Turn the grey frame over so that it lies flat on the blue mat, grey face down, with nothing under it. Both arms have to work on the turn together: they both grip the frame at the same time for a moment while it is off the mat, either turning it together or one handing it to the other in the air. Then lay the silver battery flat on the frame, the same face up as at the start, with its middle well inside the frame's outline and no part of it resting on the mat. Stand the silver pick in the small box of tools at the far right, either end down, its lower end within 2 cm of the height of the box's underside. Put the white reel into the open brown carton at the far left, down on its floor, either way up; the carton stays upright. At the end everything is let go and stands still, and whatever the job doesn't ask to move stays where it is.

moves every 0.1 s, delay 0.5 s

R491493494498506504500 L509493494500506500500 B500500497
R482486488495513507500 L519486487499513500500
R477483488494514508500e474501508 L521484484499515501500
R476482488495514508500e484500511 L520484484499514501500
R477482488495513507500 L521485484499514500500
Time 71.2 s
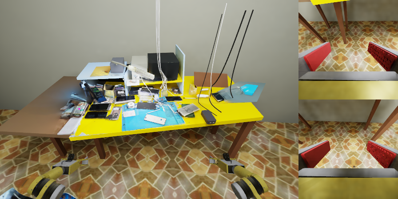C536 R605704380501568574600499499084e609647239 L392704375496567574600504502085e390647233 E500536

R477483487494514508500 L521484485499514500500
R477482488495514508500e480497516 L520484485499514501500
R476483488495514508500e489497517 L521484485499514501500
R479483488495514508500 L521484485499514500500
R478482488495514508500 L520484485499515500500e466480513
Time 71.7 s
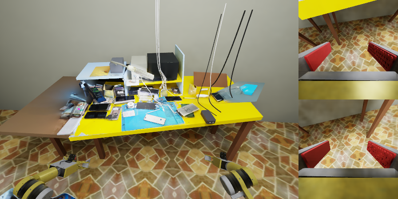C536 R596698374509575565596511474084e597647242 L402696369513568573597505478084e375643231 E500536

R477482487495514508500e484493520 L520484485499515501500e467478516
R477482488495514508500e492493522 L520483486499514501500
R480482488495513507500 L520483486499514501500
R477482488495513508500 L519483486499514501500
R477483488494514508500e502493527 L515487483499516503500
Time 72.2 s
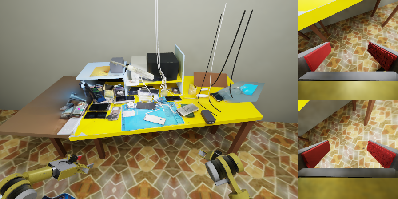C536 R584689366513584553582520447084e583645250 L414688360532569564588504452084e356634234 E500536

R479482488495514508500e505492528 L517485485500515502500
R481482489495513507500 L519483486500514501500
R480483488494513507500 L519483486499515501500
R478482487495514508500e503490525 L520482487500514501500
R479482488495513508500e505490523 L520481488500514500500e503491515
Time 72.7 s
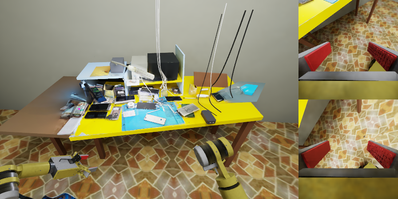C536 R572680358513591540560525424084e575640261 L426679352548571552571503429084e332608251 E500536

R481483488495513507500 L522482487499515500500e506499514
R480482488495514507500 L524481487499513500500
R478483487495514508500e503488521 L523481487500514500500
R479483488495513507500e505489519 L522481486499515500500
R481483488494513507500 L522481486499514500500e515516513
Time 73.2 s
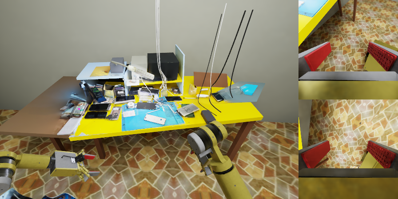C536 R559671351507596526533523408084e574635274 L437670344560572535548503412084e327590266 E500536

R480482488495513508500 L523481487500514500500e518523513
R479482487495513508500 L524483485499514499500
R480483487494514507500e505491514 L523481486499515499500
R480484488495514507500e505491513 L522481486500515500500
R481483488495513507500 L523481486500514500500e526512521
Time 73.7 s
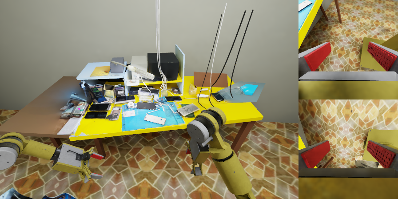C536 R548662344498599515503515401084e574629284 L448661336566573516522502402084e331588275 E500536

R491491492497507504500 L514489492500508500500e518513512
R499498498 L507496498
Re505500503
Re505499503
R503500500
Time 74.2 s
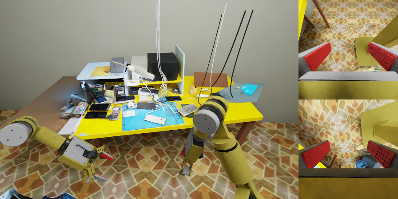C536 R535653336485599506474502403084e574624290 L460652328568573496495500400084e340593284 E500536

hold
B505500500
B510500500
B515500500
B518500500
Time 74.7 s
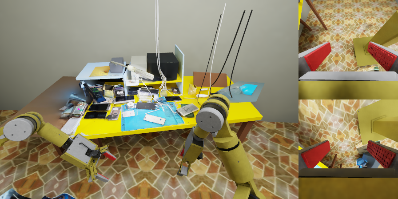C536 R534651335483598504471499404084e574623291 L462650327568573494491500400084e344596287 E500536

B518500500
B518500500
B518500500
B519500500
B519500500
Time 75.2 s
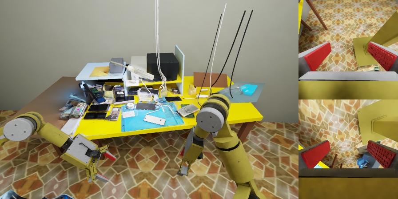C535 R534650336483598505468499405084e573622291 L462649330568573492488500401084e343595292 E500536

B519500500
B519500500
B519500500
B519500500
B519499500
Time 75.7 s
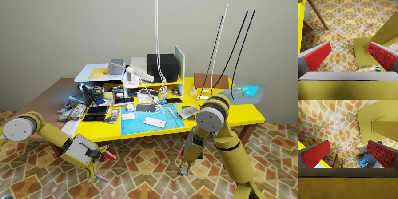C535 R532650337483598505469499405084e572621293 L460649331568573492488500401084e341594293 E500536

B519499500
B519499500
B519499500
B518499500
B518499500
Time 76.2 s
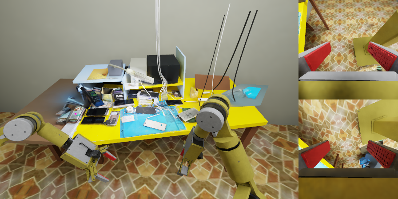C535 R534646337483598505469499405084e574617293 L462645330568573493489500401084e343591291 E500536

B518499500
B519499500
B519499500
B519499500
B519499500
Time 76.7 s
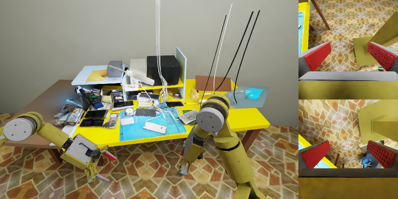C536 R533651335483598505469499405084e573622291 L461650329568573492489500401084e342596290 E500536

B519499500
B519499500
B519499500
B519499500
B519499500
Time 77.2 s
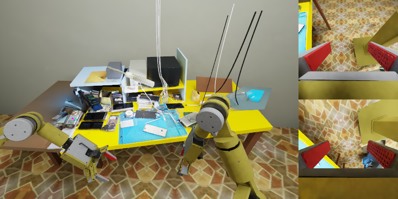C535 R533651337483598505469499405084e572622293 L461650330568573493489500401084e342595291 E500536

B518499500
B518499500
B518499500
B519499500
B519499500
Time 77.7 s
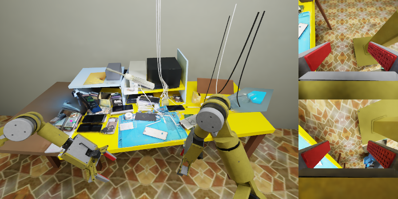C536 R533651337483598505469499405084e573623293 L461650331568573492488500401084e342596292 E500536

B519499500
B519499500
B519499500
B519499500
B519499500
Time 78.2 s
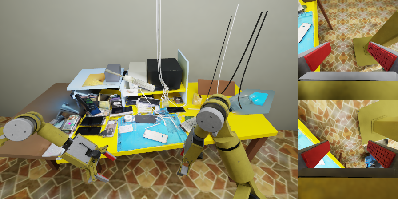C535 R534649337483598505469499405084e574620293 L462648330568573493489500401084e343594291 E500536

B519499500
B519499500
B518499500
B518499500
B518499500
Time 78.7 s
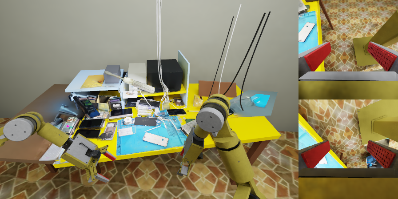C536 R535651336483598505469499405084e574623292 L463650330568573492489500401084e344596291 E500536

B519499500
B519499500
B519499500
B519499500
B519499500
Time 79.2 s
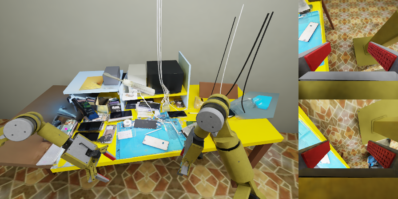C535 R534646335483598505469499405084e574618291 L462645328568573493489500401084e343591289 E500536

B519499500
B519499500
B519499500
B519499500
B518499500
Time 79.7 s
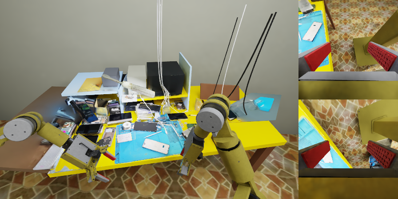C535 R531651337483598505468499405084e570623292 L459650331568573492488500401084e339596293 E500536

B518499500
B518499500
B519499500
B519499500
B519499500
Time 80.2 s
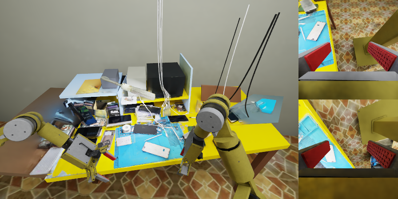C535 R536652337483598505469500405084e576623293 L465651331568573492489500401084e345597292 E500536

B519499500
B519499500
B519499500
B519499500
B519499500
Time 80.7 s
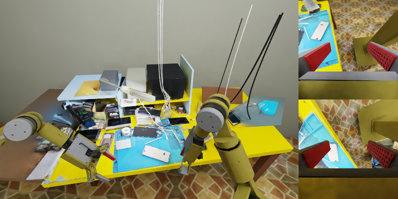C535 R533649340483598505469500405084e573620296 L461648334568573492489500401084e342593295 E500536

B519499500
B518499500
B518499500
B518499500
B519499500
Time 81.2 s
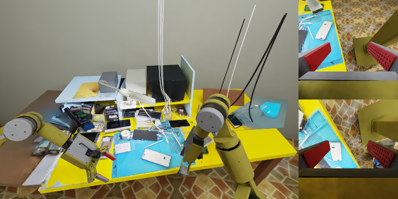C535 R532649336483598505468500405084e571621291 L460648330568573492488500401084e341594292 E500536

B519499500
B519499500
B519499500
B519499500
B519499500
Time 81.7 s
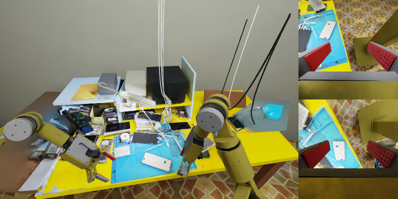C535 R535648335483598505469500405084e575619291 L464647329568573492488500401084e344592290 E500536

B519499500
B519499500
B519499500
B518499500
B518499500
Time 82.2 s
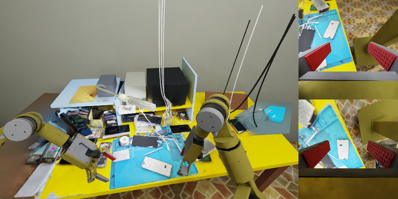C535 R534645337483598505470500405084e574616293 L462644330568573493489500401084e343589290 E500536

B518499500
B519499500
B519499500
B519499500
B519499500
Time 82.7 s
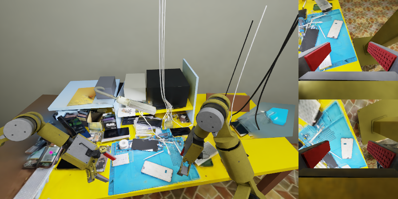C535 R533651335483598505469500405084e572622291 L461650329568573492489500401084e342596290 E500536

B519499500
B519499500
B519499500
B519499500
B519499500
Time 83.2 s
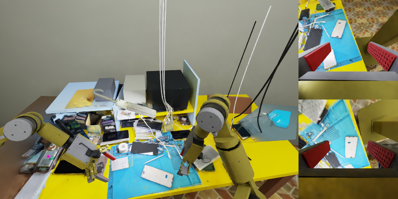C535 R534649336483598505468500405084e573620291 L462648330568573492488500401084e342594292 E500536

B514499500
B509499500
hold
hold
hold
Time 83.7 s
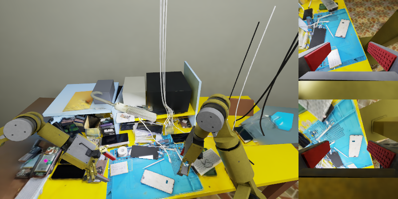C535 R535649336483598505468500405084e575620291 L464647330568573492488500401084e344593291 E500536

hold
R493505501e503501500
R477519502502501499500e511505501
R463537497503502499500e519509500
R459551485500501499500e522510499
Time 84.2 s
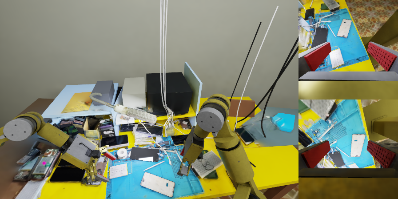C535 R533649335483598505469500405084e573621291 L461648329568573492488500401084e342594290 E500536

R467553476498501499500e520509498
R482537480498501499500e514506498
R495516491e506502499
R500503499
hold
hold
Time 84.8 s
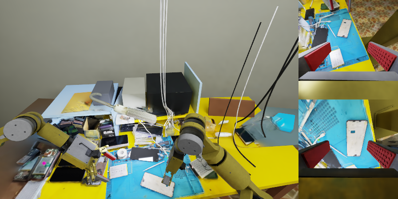C535 R516666332483598508465501406084e579624291 L461648329568573492488500401084e342594290 E500536

hold
R500506499
R500511499
R501512500500499501500
R501512500
R502513500
R501513500
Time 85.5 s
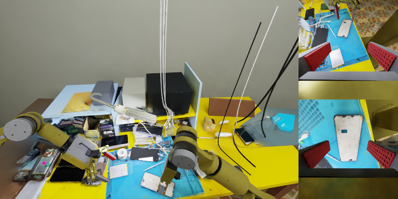C535 R513673328484599506465500406084e583625290 L461648329568573492488500401084e342594290 E500536

R501509499
R500505499
R500502500500500500494
R500501500499500500494
R500501500500500500488
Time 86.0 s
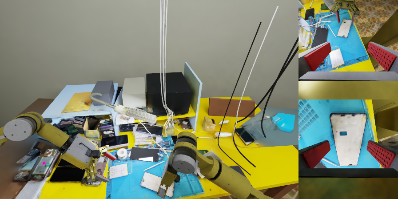C535 R513680328483598506466500406084e585628288 L461648329568573492488500401084e342594290 E500536

R500500501500500500488
R500500501500500500488
R500500500500500500488
R501501499500500499489
R501499500500500500494
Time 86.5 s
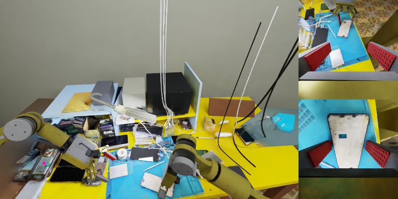C535 R513682328483598505466499406077e586628288 L461648329568573492488500401084e342594290 E500536

R500500500500500500494
R499485499501499503494
R497470498502499507504
R495476498503499512500
R494486498504498516500
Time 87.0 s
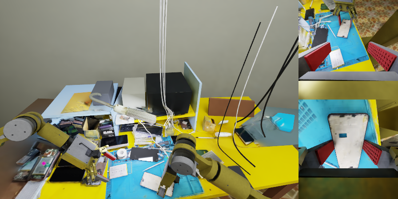C535 R513681328483598506465500406068e586628288 L461648329568573492488500401084e342594290 E500536

R496490497504498517500
R496491496503498517500
R496491496503498516500
R496490496504499516500e520517465
R496490496504499517500e522508457
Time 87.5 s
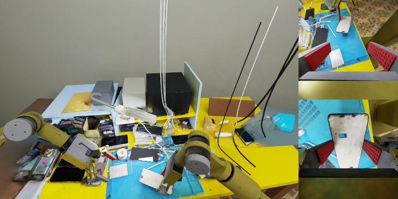C535 R511672327469595509468498405068e590631285 L461648329568573492488500401084e342594290 E500536

R496491495503499517500
R497489495503499516500 L500498500
R497489495503498516500
R497490495503498516500 L500503499
R497491496504499516500 L500507500
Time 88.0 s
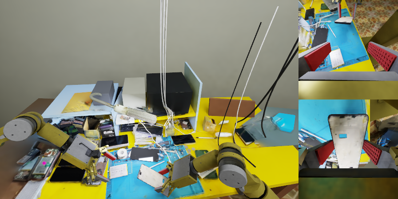C535 R508666326440578514473496404068e605639270 L461648329568573492488500401084e342594290 E500536

R496491496503499517500 L499507500
R496491496503498517500 L500505500
R497490496503498516500 L500503500
R496490497503499516500 L499502500
R496490497503499517500
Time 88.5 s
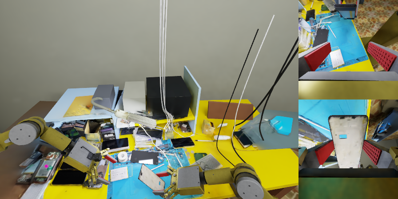C535 R506664326417553516478496402068e620641253 L463652331568573492488500401084e344595291 E500536

R496489497503498517500
R495488498503499517500
R495488499503499517500
R495488498503498517500
R495487499503499518500
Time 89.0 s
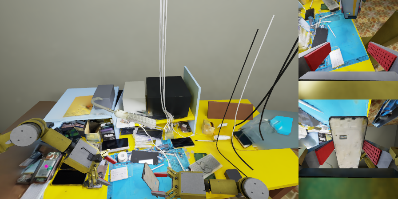C535 R503658323404522515484497401068e625641244 L463653330568573492488500401084e344595291 E500536

R497492501501500510500
R499498502
hold
hold
hold
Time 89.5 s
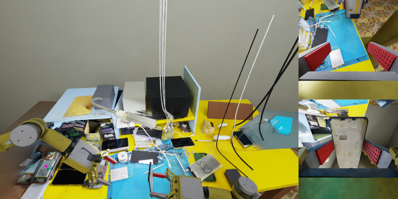C535 R501652321401488512488500401068e616643243 L463654330568573492488500401084e344596291 E500536

L507499499499500495500
L513499497498500490500
L513500496498500489500
L513500496498500489500
L513500496498499489500
L513500496498499489500
L513500496498500489500
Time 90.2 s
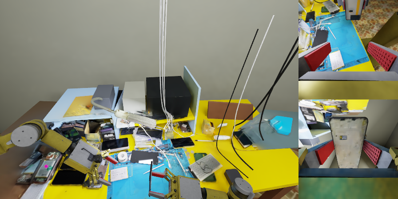C535 R500651321402483512488499401068e612643243 L465654330571569491488500401084e344597289 E500536

L513500496498500489500
L513500497497499488500
L514500497497499488500
L514499496498500489500
L513499496498500489500
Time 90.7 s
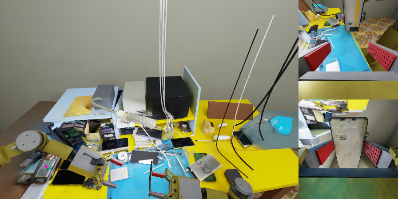C535 R500651321402483512488499401068e612643243 L472653328585552490488501401084e345606283 E500536

L508500498498499494500
L508499498498499494500
L512498497499500490500
L514498496498500488500e524522488
L514497497498500488500e526521489
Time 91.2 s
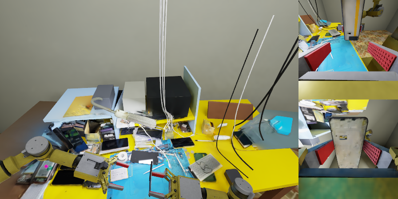C535 R500651321402483512488499401068e612643243 L480653327594532489488500401084e351617277 E500536

L508498499498500493500
L514491497498499490500
L524484494498499484500
L528482493497500482500
L527480494497500481500
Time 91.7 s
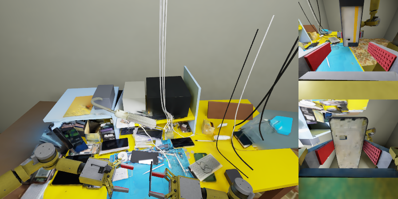C535 R500651321402483512488499401068e612643243 L485652325598515488488500401084e360626272 E500536

L523483496498500489500
L520486498499500496500
L513489498e510504496
L509493499e507503496
L505497499500500500474
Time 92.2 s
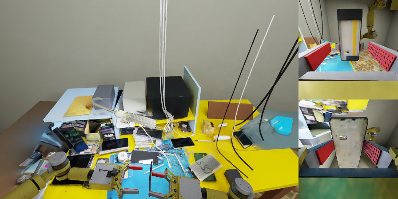C535 R500651321402483512488499401068e612643243 L496646322599488488488500401084e374634269 E500536

L501499499499500500474
L500499500499500500481
L500500500500500500491
L500500500500500500491
L500499501500500500491
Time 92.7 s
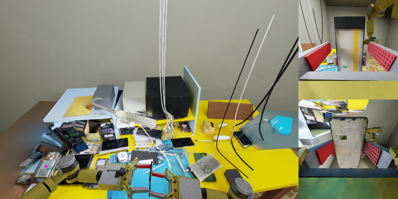C535 R500651321402483512488499401068e612643243 L504640321597481488488500401081e383637268 E500536

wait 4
R500500500500500500515
R500500500500500500515
R500500500500500500513
R500500500500500500505
hold
hold
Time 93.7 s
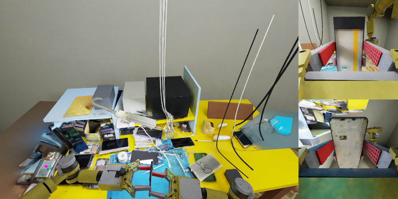C535 R500651321402483512488499401069e612643243 L504640321597481489488499401068e383637268 E500536

hold
R505499499
R511500499
R513501500
R512501500
R512501502500499496500 L501506501500499506490
R512502503500498492500 L502512503500498512490
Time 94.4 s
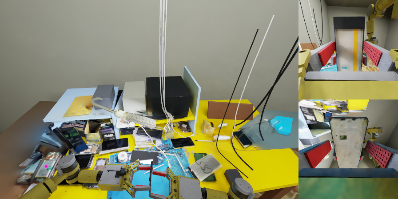C535 R500650321402483512488499401081e612643243 L504640321597481489488499401068e382637268 E500536

R511504505501498489494 L502513502501499513490
R510505506501498488494 L502513502501499513490
R509504506501498488490 L502512502501499513490
R509504507501498487495 L502512502501499513490
R510503507502498487494 L502512503501499513490
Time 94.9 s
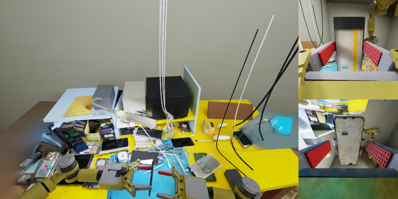C535 R507651322402486511489499401081e617642243 L505642322599487490490498401068e380636268 E500536

R510503507502498488500 L502512502501499514490
R510504507501498488492 L502512502501499514490e492488515
R510504507501497488495 L502512503501500513490e497490514
R510503507501497488493 L503511503501499512490
R510503507501498488500 L502511503501499513490
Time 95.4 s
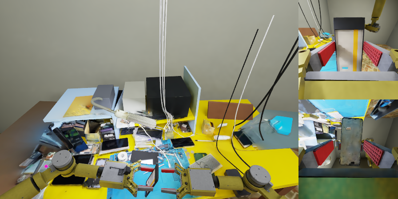C535 R512653325401510507493502400071e629639250 L506649323599512493493495400068e370631273 E500536

R510504507502498488493 L502512503501499513490
R509504508502498488495 L502512504502499513490e515502508
R509503508501498488493 L502512503501499513490e523507504
R510502508501498488500 L504510504500499512490
R510503508501498488493 L504511503501499513490
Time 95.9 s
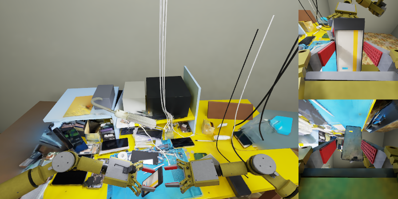C535 R517655329405532504498504400060e637633260 L507657325593537495497494400068e367625281 E500536

R509503508501498488495 L503510504501499513490e530505506
R509502508501498488492 L504510503501499512490e535509502
R510502508501497488500 L506509504500498512490
R510502508501497488493 L504511503500499513490
R509502509501498488500 L503510504501499512490e537502503
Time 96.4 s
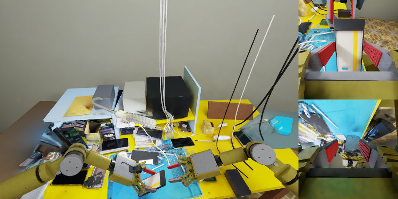C535 R522658333415553501503506400050e640627272 L508664327580560498501494400068e375624288 E500536

R509502509501498488493 L503510504501499512490e542505498
R509502508501498489500 L506509502500499512490
R505501505501499494500 L504505502500500507490
R504501504501499494500 L503504502500500506490e523501497
R507502505500499491500e495485517 L501508503500499509490e530500496
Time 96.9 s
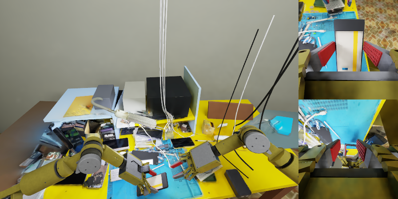C535 R528660337430572498509505401039e639619285 L508671330562578500505496400068e390623293 E500536

R506501505501499493500e496486516 L504506501500499507490
R505501505501498493492 L503506502501499507490
R505502504500499493492 L501506502500499508490
R504501505501499494494 L501505501500499507490
R504501504500499495500 L502504502501500505490e518497497
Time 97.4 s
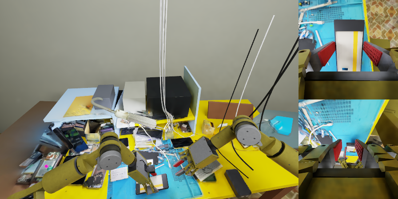C535 R532662340444583497512505401033e635614294 L509676331546589501507497400068e407623294 E500536

R504500503500499495500 L502504501500500504490e517499495
R504501503501499495500 L502504499499499504490
R503501503500499496500e489503503 L501504501500500504490
R503500503500500497500e488504502 L501504501500500503490
R501500502500500497500 L501503501500500503490
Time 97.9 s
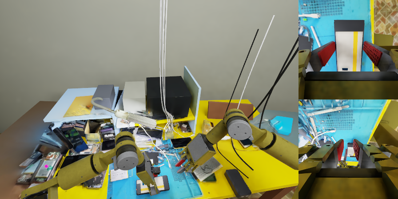C535 R535663342455589497515504401024e631608301 L510680332533594502509499400068e417620296 E500536

R502501501500499497500 L501502501
R501500502 L501502500500499502490
R502500502500500498492 L500502500
R502501502500500497492e490504501 L500502500
R501500502500500498494e489506499 L500502500e502504495
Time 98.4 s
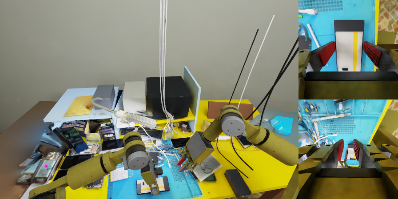C535 R537663344462592496517503401024e627607304 L510683333526596502510499400068e423618296 E500536

R500500500500499498500 L500502500e502504494
R501500501 L501502499
R502500502501500498500 L500502500
R502501501500500497500 L500502500
R501501501e491503500 L500502500
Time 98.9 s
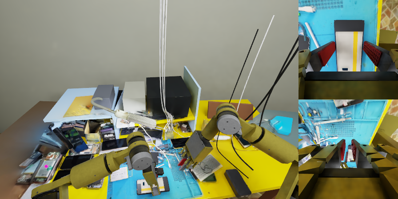C535 R538663345467594496517502402015e624607305 L510684333524597502511500401068e425617296 E500536

R502500502500499498500e491505499 L500502500
R501500501 L500502500
R501500501501500498500 L500502500
hold
hold
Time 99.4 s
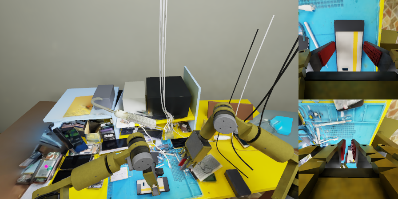C535 R539664345471595496518502402014e621607306 L510685333524597502511500401068e426618295 E500536

hold
hold
hold
L501501500501501499490
L501503500
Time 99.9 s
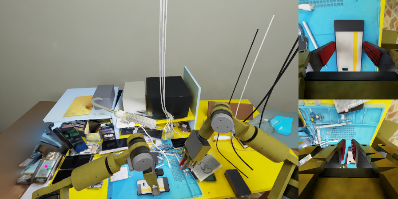C535 R540664345474596496519502402014e619608306 L510685333524597502511500401068e426618294 E500536

L500503499
hold
L501501500
L501502501
L500502500
L500502500
L500500500
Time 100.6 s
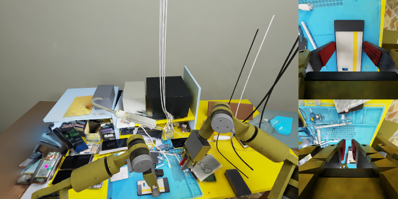C535 R540664345474596496519502402014e619608306 L511686333525597503510500401068e425619294 E500536

L500500500
L500500500
L500498500
hold
hold
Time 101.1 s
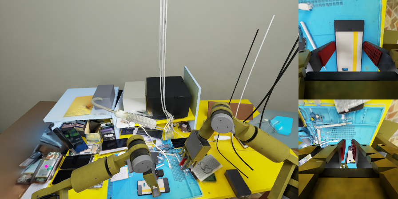C535 R540664346474596496519502402014e619608306 L511687333525597503510500401068e425619294 E500536

L501499500500500500516
L501499500500500500516
L500500500500500500513
L500500500500500500505
hold
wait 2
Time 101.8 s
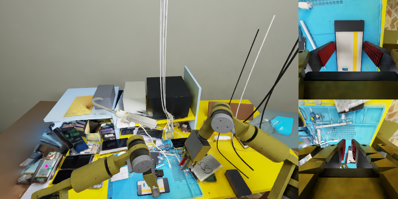C535 R540664345474596497519502402014e619608306 L511687333525597503510500401074e425619294 E500536

L491484502
L482468505500499500500
L474469510500497500500
L467474511
L464475511501498500500
L463475512501497500500
L480487507
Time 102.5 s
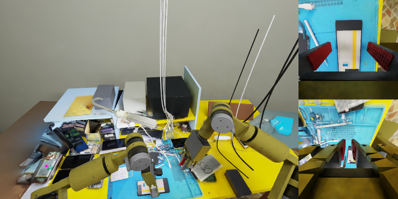C535 R540664345474596497519502402014e619608306 L508682333524597503510500401082e423618295 E500536

L496497503
hold
hold
L485507505499499499500e488506497
L448521516499497499500e463516489
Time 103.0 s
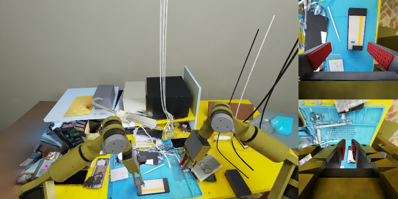C535 R540664346474596497519502402014e619608306 L491668338524597504515501401082e413618298 E500536

L419530523499495500500e447521482
L432523517500495501500e457514484
L470510507e481505493
L494502501
hold
hold
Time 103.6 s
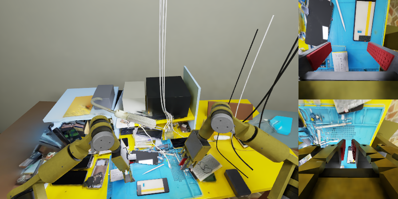C535 R540664345474596497519502402014e619608306 L476673343525597504517500401082e405621296 E500536

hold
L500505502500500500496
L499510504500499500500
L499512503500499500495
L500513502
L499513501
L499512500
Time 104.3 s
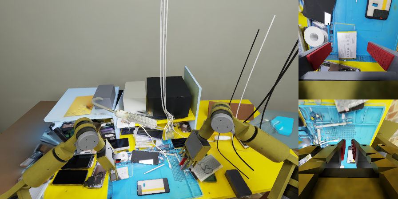C535 R540664345474596497519502402014e619608306 L463678347524597505521500402082e395624293 E500536

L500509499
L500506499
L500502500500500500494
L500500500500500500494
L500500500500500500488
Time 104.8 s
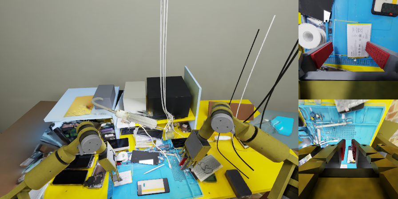C535 R540664345474596497519502402014e619608306 L463684348524597506522500402077e394626291 E500536

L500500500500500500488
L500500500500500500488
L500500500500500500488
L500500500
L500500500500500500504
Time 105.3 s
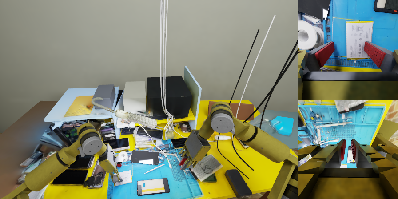C535 R540664345474596497519502402014e619608306 L463686348524597506522500402071e394626290 E500536

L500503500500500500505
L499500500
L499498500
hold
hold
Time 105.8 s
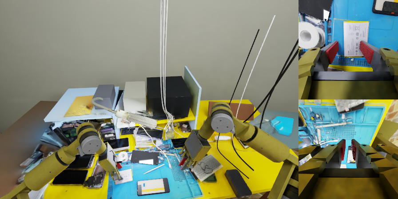C535 R540664345474596497519502402014e619608306 L463685348525597506522500402053e394626291 E500536

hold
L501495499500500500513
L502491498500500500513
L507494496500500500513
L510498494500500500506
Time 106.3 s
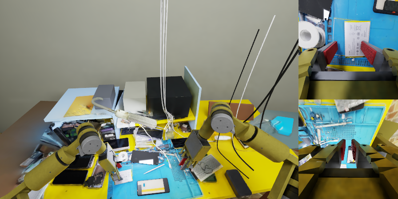C535 R540664345474596497519502402014e619608306 L463685348524597506522500402058e394626291 E500536

L510501493500500500506
L510502492
L506506495
L503511498
L501509499
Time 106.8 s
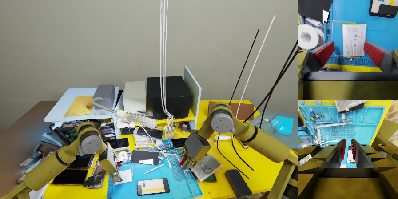C535 R540664345474596497519502402014e619608306 L464683347524597505522500402071e395626291 E500536

L500505500
L500502500500499500494
L500501500500499500494
L500500500500500500488
L499500500500500500488
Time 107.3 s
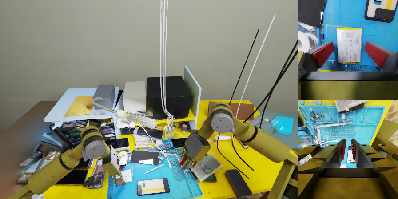C535 R540664345474596497519502402014e619608306 L468686344524597506522500402075e397627290 E500536

L500500500500500500488
L500500500500500500488
L501500499500500500489
L500498499500500500494
L500500500500500500494
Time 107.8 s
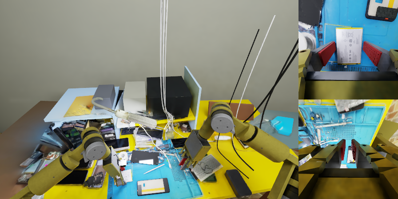C535 R540664345474596497519502402014e619608306 L468686344524597506523500403065e397627289 E500536

L513484496500502500494
L527468492500504500504
L537466490501505499500
L542469489501506499500
L525483494500504500500e515488511
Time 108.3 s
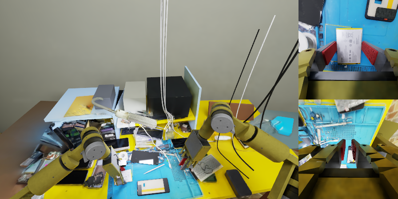C535 R540664345474596497519502402014e619608306 L468686344524597506523500403061e398627290 E500536

L506495499e501495506
hold
hold
hold
L506502499
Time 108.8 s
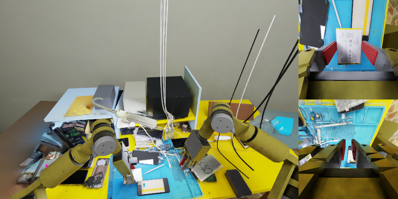C535 R540664345474596497519502402014e619608306 L483673339525597504515500401061e408623294 E500536

L510504498
L511504497
L512504496
L512504496
L512504497500501500500e504497503
L512505497e503496503
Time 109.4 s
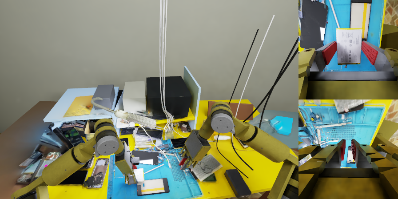C535 R540664345474596497519502402014e619608306 L485673339524597504515500401061e409621296 E500536

L511504497
L511504497500501500500
L511505497
L511504497
L512504497
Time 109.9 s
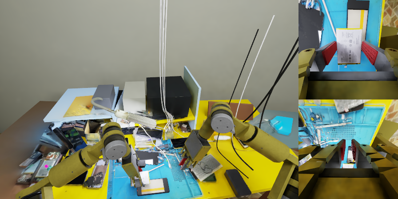C535 R540664345474596497519502402014e619608306 L491676337524597503514500401061e413621296 E500536

L512504497500501500500
L512504496
L512504497
L511504497500501500500
L511505497
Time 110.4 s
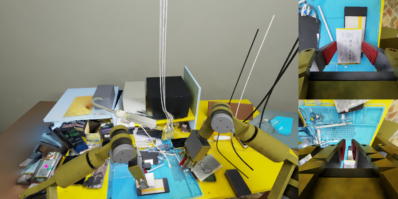C535 R540664345474596497519502402014e619608306 L497678336524597503513500401061e416620296 E500536

L511505497
L508508497
L504511498
L501509499
L500505500
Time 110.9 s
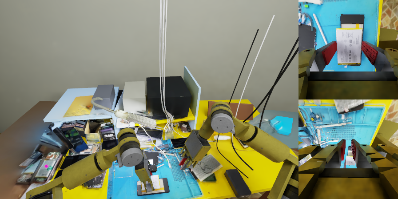C535 R540664345474596497519502402014e619608306 L504680334524597503512500401061e421619295 E500536

L500503500500501500523
L500501500500501500523
L500500500500500500518
L500500500500500500505
hold
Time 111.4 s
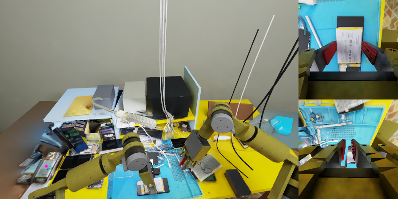C535 R540664345474596497519502402014e619608306 L507684333525597503512500401061e423620294 E500536

hold
hold
L497487502503504501500
L493475504506507502500
L490480507508510503500
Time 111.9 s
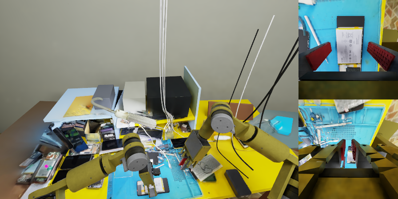C535 R540664345474596497519502402014e619608306 L507685333525597503511500401083e422619294 E500536

L488488509510513504500
L487490509511514504500
L487490509511514504500e494506496
L487490509511513504500e495509492
L489491506510513503500
L487491507511513504500
L486491508511513504500e492510491
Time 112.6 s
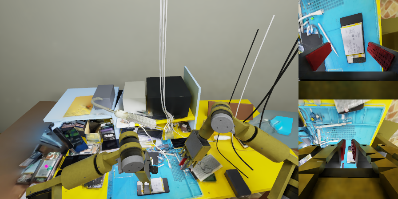C535 R540664345474596497519502402014e619608306 L502676336521597512492514401083e419618297 E500536

L488491508510513505500e498514485
L489493506510512505500
L490492506510512507500
L488493506510511509500
L490493505510510509500e515516474
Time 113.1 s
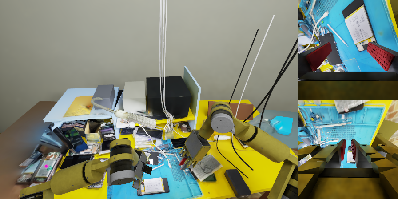C535 R540664346474596497519502402014e619608306 L495670341519594528465533413083e415620296 E500536

L491493504510510509500e516515472
L492493505510510509500
L491493505510510509500
L490493505510510509500
L490494504509510509500
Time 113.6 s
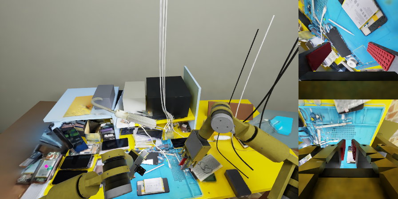C535 R540664346474596497519502402014e619608306 L488666346514589543440542432083e416627287 E500536

L490494504509510509500
L490493505510510509500
L490493505510510509500
L489494505510510509500
L493498502505505505500
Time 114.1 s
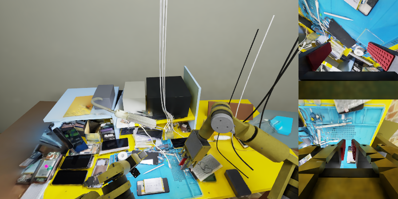C535 R540664346474596497519502402014e619608306 L483661350508581559420540455083e421635273 E500536

L498501499
hold
hold
hold
hold
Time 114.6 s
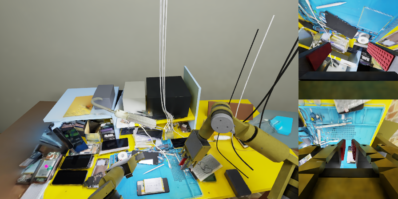C535 R540664346474596497519502402014e619608306 L478657353508570571408532479083e419640260 E500536

R498502501e496499502
R491507504499498499500e489498504
R483512507499497497500e478496508
R477515510500496496500e470494510
R473518511500494496500e464492510
R471520512500493494500e459489510
R472519512502492493500e455486509
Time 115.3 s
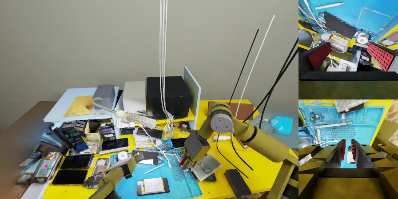C535 R539665346474597496519501402014e617607307 L478657353508570571407531479083e419640259 E500536

R474516511503492493500e457485506
R478514511503493492500e457483504
R483510511503493492500e460482502
R487506509503493493500e467484501
R491503507503495495500e476488500
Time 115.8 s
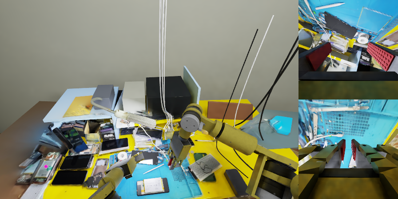C535 R526675352484599494530499404014e599603312 L478657353507570571407531479083e419640259 E500536

R495501504502497497500e486493499
R498500501e494497500
hold
hold
hold
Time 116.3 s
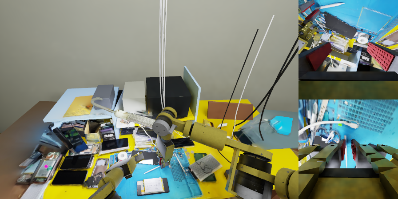C535 R517682357498600498542499409014e580595313 L478657353507570571407531479083e419640259 E500536

hold
R499501501500500500495
R498501501499500500495
R498501500499500500495
R498501501500501501495e494510493
R498501501500500501495e494512492
R497503497
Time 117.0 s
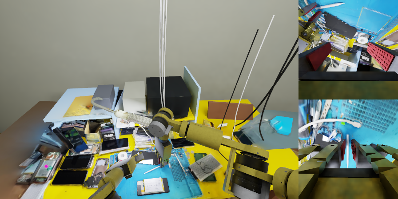C535 R516682358500600500544500410014e577594313 L478657353507570571407531479083e419640259 E500536

R499502498
R500502500
hold
R500501500
R500502500
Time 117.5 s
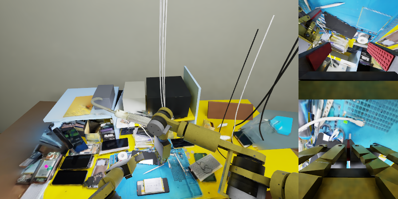C535 R515682359499600500544500410000e574595311 L478657353507570571407531479083e419640259 E500536

R500503500e496504496
Re496505496
R499501498
R499502499
R500502500
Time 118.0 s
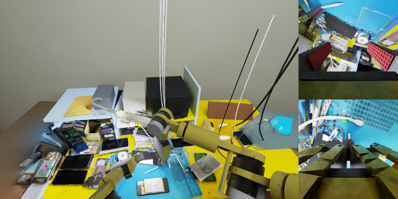C535 R515683359499600499544500410000e574596311 L478657353507570571407531479083e419640259 E500536

R500500500
R500500500
hold
hold
R501500498
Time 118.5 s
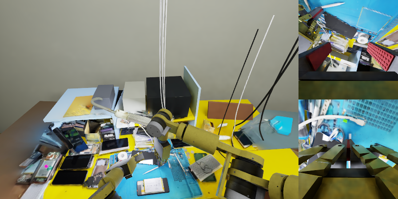C535 R515684359499600500544500410000e573597310 L478657353507570571407531479083e419640259 E500536

R502500497
R502500497
R501500498
R501501498
R501500498
R501500497
R501500497
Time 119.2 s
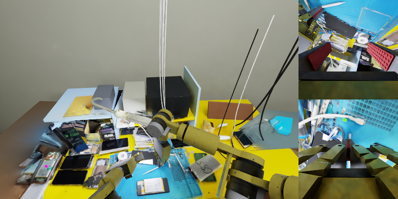C535 R515684358499600500544500410000e573598310 L478657353507570571407531479083e419640259 E500536

hold
R501497499500500500516
R501492500500500500516
R500495500500500500513
hold
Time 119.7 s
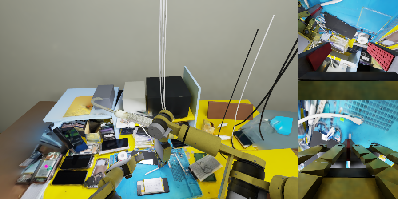C535 R515684357498600500544500410000e575599309 L478657353507570571407531479083e419640259 E500536

hold
hold
R500501500
R500501499
R500501498500501500500
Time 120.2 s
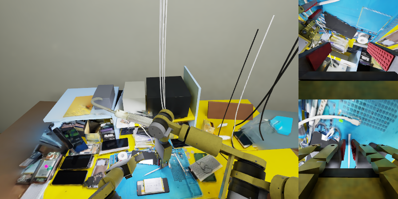C535 R516682357499600500544500410014e575600309 L478657353507570571407531479083e419640259 E500536

R501502499
R501502499
R500502499
R500502500
R500503500
R500503500
R500503500
R500502500
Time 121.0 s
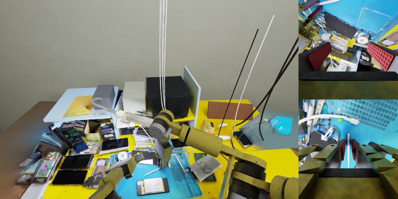C535 R516683356499600499543500410014e576600309 L478657353507570571407531479083e419640259 E500536

R500502499
R500503499
R500503500
R500503500
R500503500
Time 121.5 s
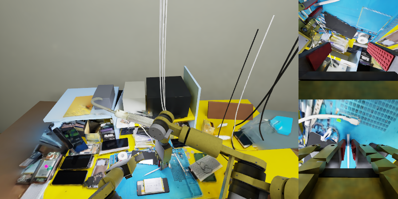C535 R516684356499600499543500410014e576601309 L478657353507570571407531479083e419640259 E500536

R500500500
R500500500
R500500500
R500499499
R501500499
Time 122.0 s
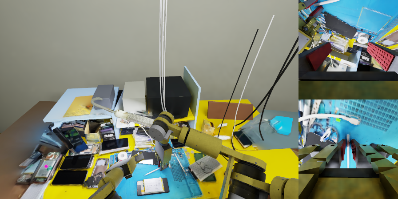C535 R516685356499600499543500410015e575601309 L478657353508570571407531479083e419640259 E500536

R501501500500500500495
R500501500500500500495
R500501500500500500495
R500500500500500500495
R500500500500500500495
R500501500500500500495
hold
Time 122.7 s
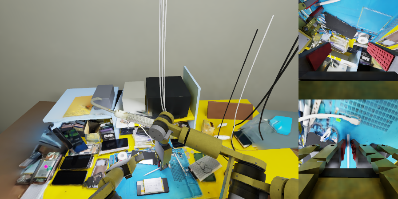C535 R516685356499600499543500410013e575601309 L478657353507570571407531479083e419640259 E500536

R501500500500500500495
R500499500500500500495
R501500500500500500495
R512482490503499494507
R523464481506498488500
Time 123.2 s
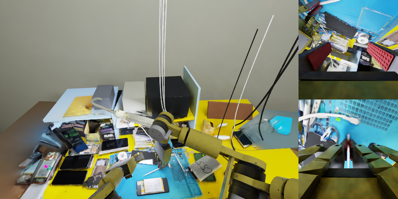C535 R516685356499600500543500410005e576601309 L478657353507570571407531479083e419640259 E500536

R530464497508497487500
R536468515508496487500e501495503
R540470521507497487500e501494504
R539471521507498488500
R540470522508498487500
R541470523508497487500
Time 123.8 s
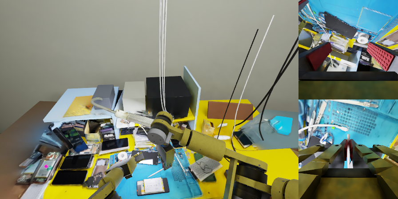C535 R523676352511599505545500411005e577602309 L478657353507570571407531479083e419640259 E500536

R540470523507497487500e505497503
R540470522507498487500e504501501
R538471520507498488500
R540470522507498487500
R524483513504499492500
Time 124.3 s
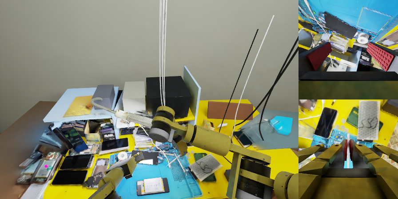C535 R545659362534592520550501413005e580598312 L478657353507570571407531479083e419640259 E500536

R506496503e499506497
Re497508496
R499501499
hold
hold
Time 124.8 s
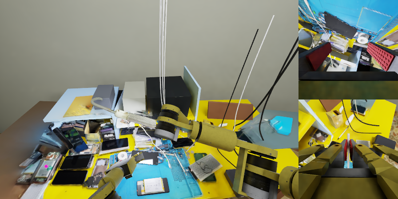C535 R566644374553578533553500415005e585595315 L478657353507570571407531479083e419640259 E500536

R514487514503493499500
R529474529505487497500
R536470533506486496500
R535469533506486496500e539504499
R536469533505486496500e537506495
R535471531505487497500
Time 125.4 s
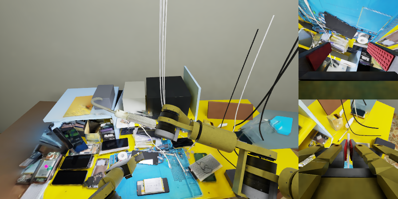C535 R568642376553577536556500417005e587596314 L477657353507570571407531479083e419640259 E500536

R536469532506487496500
R536469532506486496500e543499491
R526481522504491497500e525509489
R514494511503496498500
R509496510503495499500
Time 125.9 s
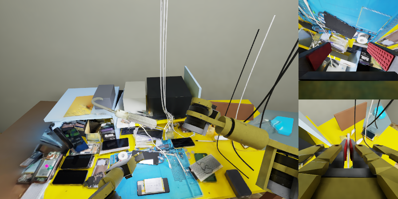C535 R585626393545569557577503436005e608595315 L478657353507570571407531479083e419640259 E500536

R510496510503495499500e509513490
R511496509503496498500e505515490
R506499505502497499500
R504503506505497499500
R503508509508495498500
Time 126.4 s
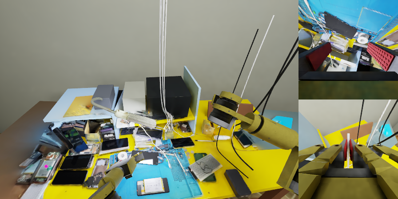C535 R597615406536561571588503452005e625595312 L478657353507570571407531479083e419640259 E500536

R503512507507495497500e509526479
R503512506507496498500e504528478
R501514506507496499500
R502513506507496498500
R502513506507496498500
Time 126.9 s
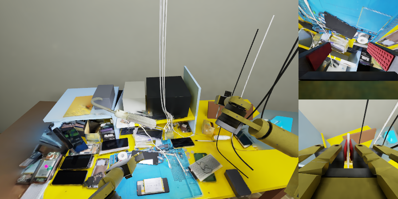C535 R600615411531554578592505460005e630601307 L478657353507570571407531479083e419640259 E500536

R502513506507495498500e507519477
R503513506507495497500e506520476
R503514505507496498500
R502513506507496498500
R503512506507496498500
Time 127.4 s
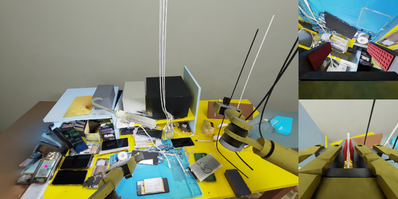C535 R600620415525540588595507470005e636611296 L478657353507570571407531479083e419640259 E500536

R503512506508496498500
R503513506508496497500e503510484
R502514506507496497500
R502513505507496498500
R502513503504497498500
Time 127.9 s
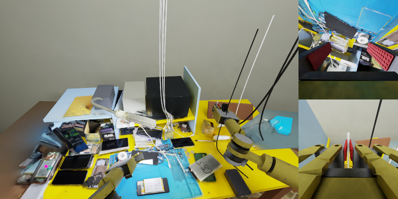C535 R600627419518526595598508480005e641618286 L478657353507570571407531479083e419640259 E500536

R502514502502499498500
R500513501
R500514499
R499514498
R499514499
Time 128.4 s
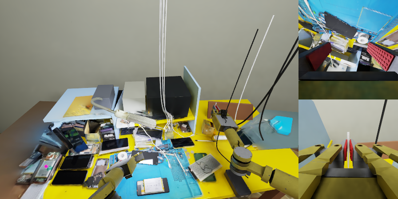C535 R601633422510512599599507489005e643622279 L478657353508570571407531479083e419640259 E500536

R500513499
R500513498
R499513498
R499514499
R499513499
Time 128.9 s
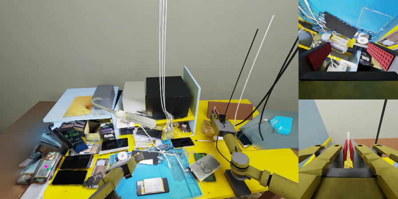C535 R601640422510510599599506489005e641624277 L478657353508570571407531479083e419640259 E500536

R499513499
R499514499
R499513498
R499513498
R499513499
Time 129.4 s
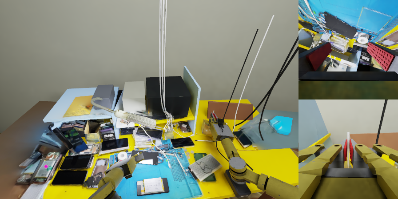C535 R601648422510510599599506489005e639625277 L478657353508570571407531479083e419640259 E500536

R499511499
R499509499
R500505499500500500520
R500501500500500500520
R500500500500500500515
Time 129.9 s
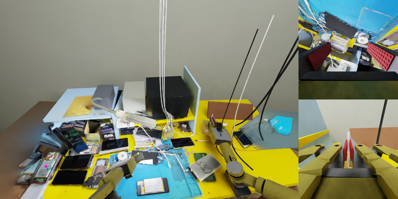C535 R601655421510510599599506489005e637627276 L478657353508570571407531479083e419640259 E500536

hold
hold
hold
hold
R499494492
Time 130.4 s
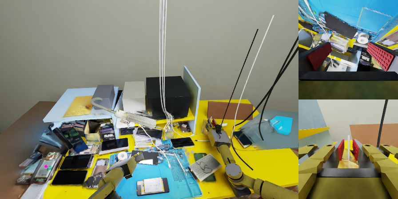C535 R600658421510510599599506489022e636627276 L478657353508570571407531479083e419640259 E500536

R498489484
R497484475500500500511
R497480468500500500511
R497479465500500501521e520497481
R497477463499500500516e519496481
R496476463499499500523
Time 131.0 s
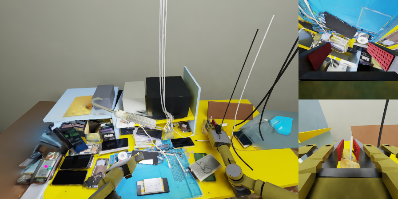C535 R599656419510510599599506490023e638627274 L478657353507570571407531479083e419640259 E500536

R496477463500499501516
R498488479500500500510
R499499495
hold
hold
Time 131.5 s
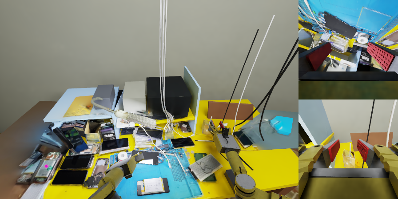C535 R598644401510510599599506489047e646627265 L478657353508570571407531479083e419640259 E500536

hold
L497504504502502502500e494502498
L489512514506506507500e481506492
L478520524509511512500e469509486
L471525526511514516500e460509481
L469525522512514518500e458507480
L475520515510513517500e464504483
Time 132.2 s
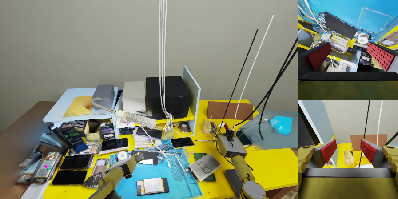C535 R597639393510510599599506490058e649627260 L478657353508569572407531480083e417641258 E500536

L483513508506509511500e477501489
L493506503502503504500e490500495
L498502500
hold
hold
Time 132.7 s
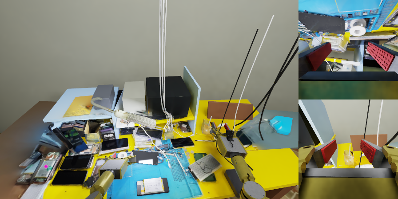C535 R597639393510510599599506490058e649627260 L466666365510556582400507507083e402644251 E500536

hold
L499504503
L498509505
L497511506500500500493e507501488
L498510506501500500493e510502485
L498512505500499500494
L499511506
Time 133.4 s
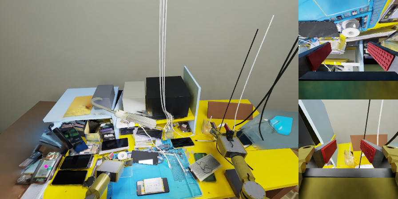C535 R597639393510510599599506490058e649627260 L463669366510554583401500512083e397644249 E500536

L500510506
L500510506e505500497
L500507505e506500495
L500505502
L500502501500500500469
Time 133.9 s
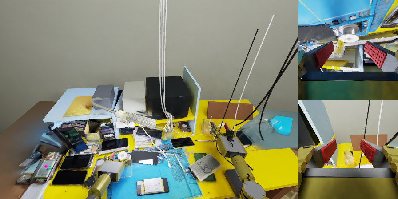C535 R597639393510510599599506490058e649627260 L462675369510554584401500512074e399645246 E500536

L500500501500500500469
L500500500500500500478
L499501500500500500491
L499500500500500500491
L500500500500500500491
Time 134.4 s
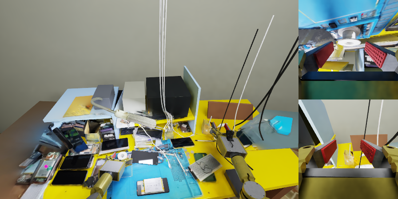C535 R597639393510510599599506490058e649627260 L463679372510554584401500512070e400645246 E500536

L487486496
L472472493502501500490
L466470496504501500490
L462473498503500500490e475498488
L466473511503500499490e478497501
L470474524503500499490
L472472530504500500490
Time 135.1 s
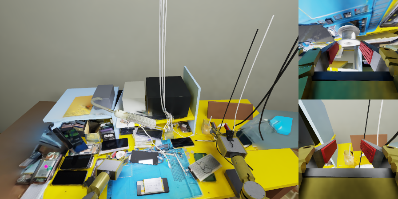C535 R597639393510510599599506490058e649627260 L459674371510553584401500512053e398645245 E500536

L473471531504500500490
L473472531504500500490
L473472531504500499490
L484484517e483492515
L495495504e492496506
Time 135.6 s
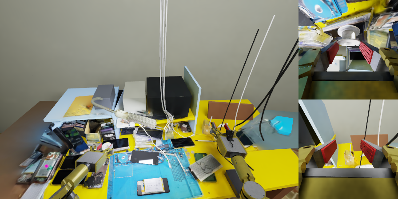C535 R597639393510510599599506490058e649627260 L441660377511548587401500513053e384643246 E500536

hold
hold
hold
L495500504500498500490
L491500508501495500490
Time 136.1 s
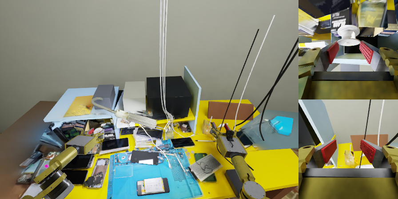C535 R597639393510510599599506490058e649627260 L429648390512543589401500513053e375639256 E500536

L491500509501494501490
L491501509501494500490
L491500509501494500490
L490501508501494500490
L491500509501494500490
L490501509500494500490e508499507
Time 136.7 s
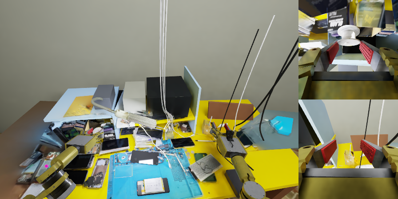C535 R597639393510510599599506490059e649627260 L427649391507543590400499508053e377639256 E500536

L490500509501494500490e507499507
L491499509501494500490
L491500508501494500490
L491500509501494500490
L491501509501494500490
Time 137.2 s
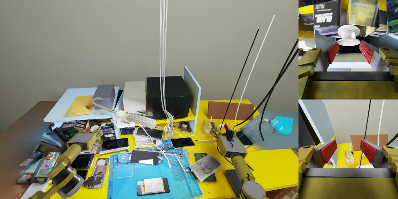C535 R597639393510510599599506490059e649627260 L422650396497541591400499497053e383641258 E500536

L491501509501494500490
L493504510499497500490
L495505511497499500490
L496505510497499500490
L497505511497500499490
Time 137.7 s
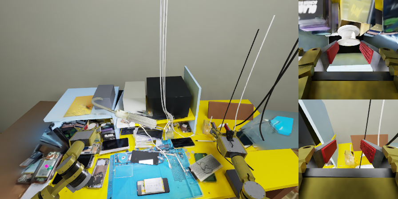C535 R597639393510510599599506490059e649627260 L416650401486540591401499485053e388640262 E500536

L497507510496500499490
L498507509496500499490
L499509507493500498490
L498511505489500498490
L499510505489500498490
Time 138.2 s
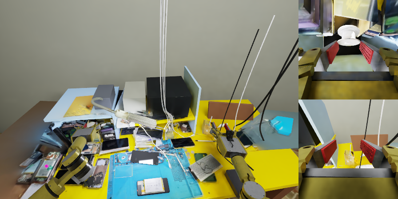C535 R597639393510510599599506490059e649627260 L413653406482543588402499480053e391639267 E500536

L499510504490500498490
L500511503490500498490
L500511503490500498490
L500510502491500498490
L500510501492499498490
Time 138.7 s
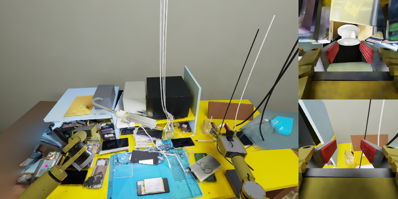C535 R597639393510510599599506490059e649627260 L412659410483556581402499480053e392635276 E500536

L500511500492500498490
L500511501492500498490
L499506501495500499516
L500499501499500500516
L500499500500500500514
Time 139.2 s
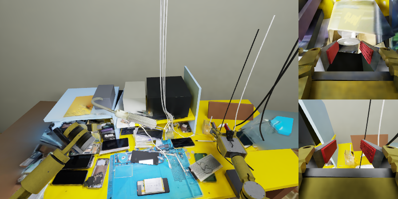C535 R597639393510510599599506490059e649627260 L411666410485571568402499480053e394629285 E500536

L500500500500500500513
L500500501500500500512
L500500500500500500512
L500500500500500500490
L500500500500500500490
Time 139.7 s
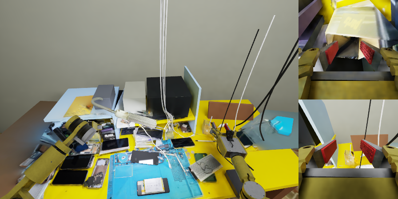C535 R597639393510510599599506490059e649627260 L411669411487578562402499480055e395626290 E500536

L500500500500500500492
hold
hold
hold
hold
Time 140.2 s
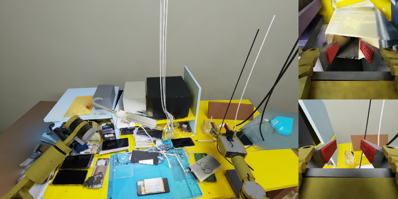C535 R597639393510510599599506490059e649627260 L411669411487578562402499480051e395626290 E500536

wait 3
L501494494
L502487488
L504477481
L506468475
L507464473500500500515
L507463472500500500515
L508462472501500499525
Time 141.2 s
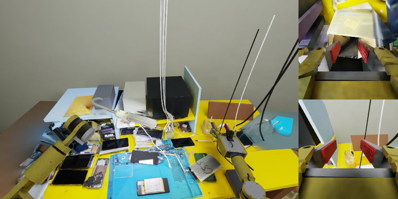C535 R597639393510510599599506490059e649627260 L412667409487578561402499480045e395626290 E500536

L508463472501501499517e501496506
L505479485500501500511e498496505
L501494499
hold
hold
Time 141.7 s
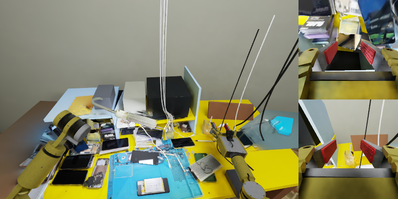C535 R597639393510510599599506490059e649627260 L414650394486578561402499479060e397627289 E500536

hold
hold
hold
hold
hold
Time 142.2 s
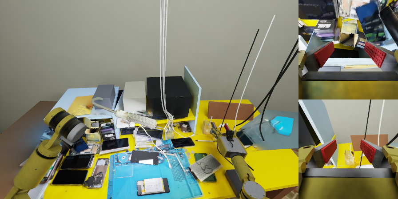C535 R597639393510510599599506490059e649627260 L416643389487578561402499480073e398626290 E500536

hold
hold
hold
hold
hold
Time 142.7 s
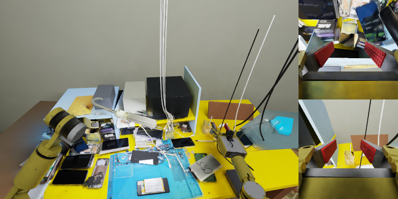C535 R597639393510510599599506490059e649627260 L416643389487578561402499480073e398626290 E500536

hold
hold
hold
hold
hold
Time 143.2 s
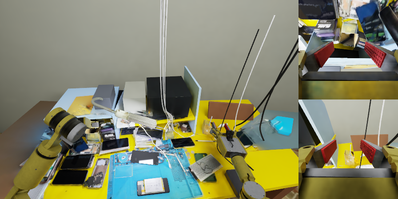C535 R597639393510510599599506490059e649627260 L416643389487578561402499480073e398626290 E500536

done
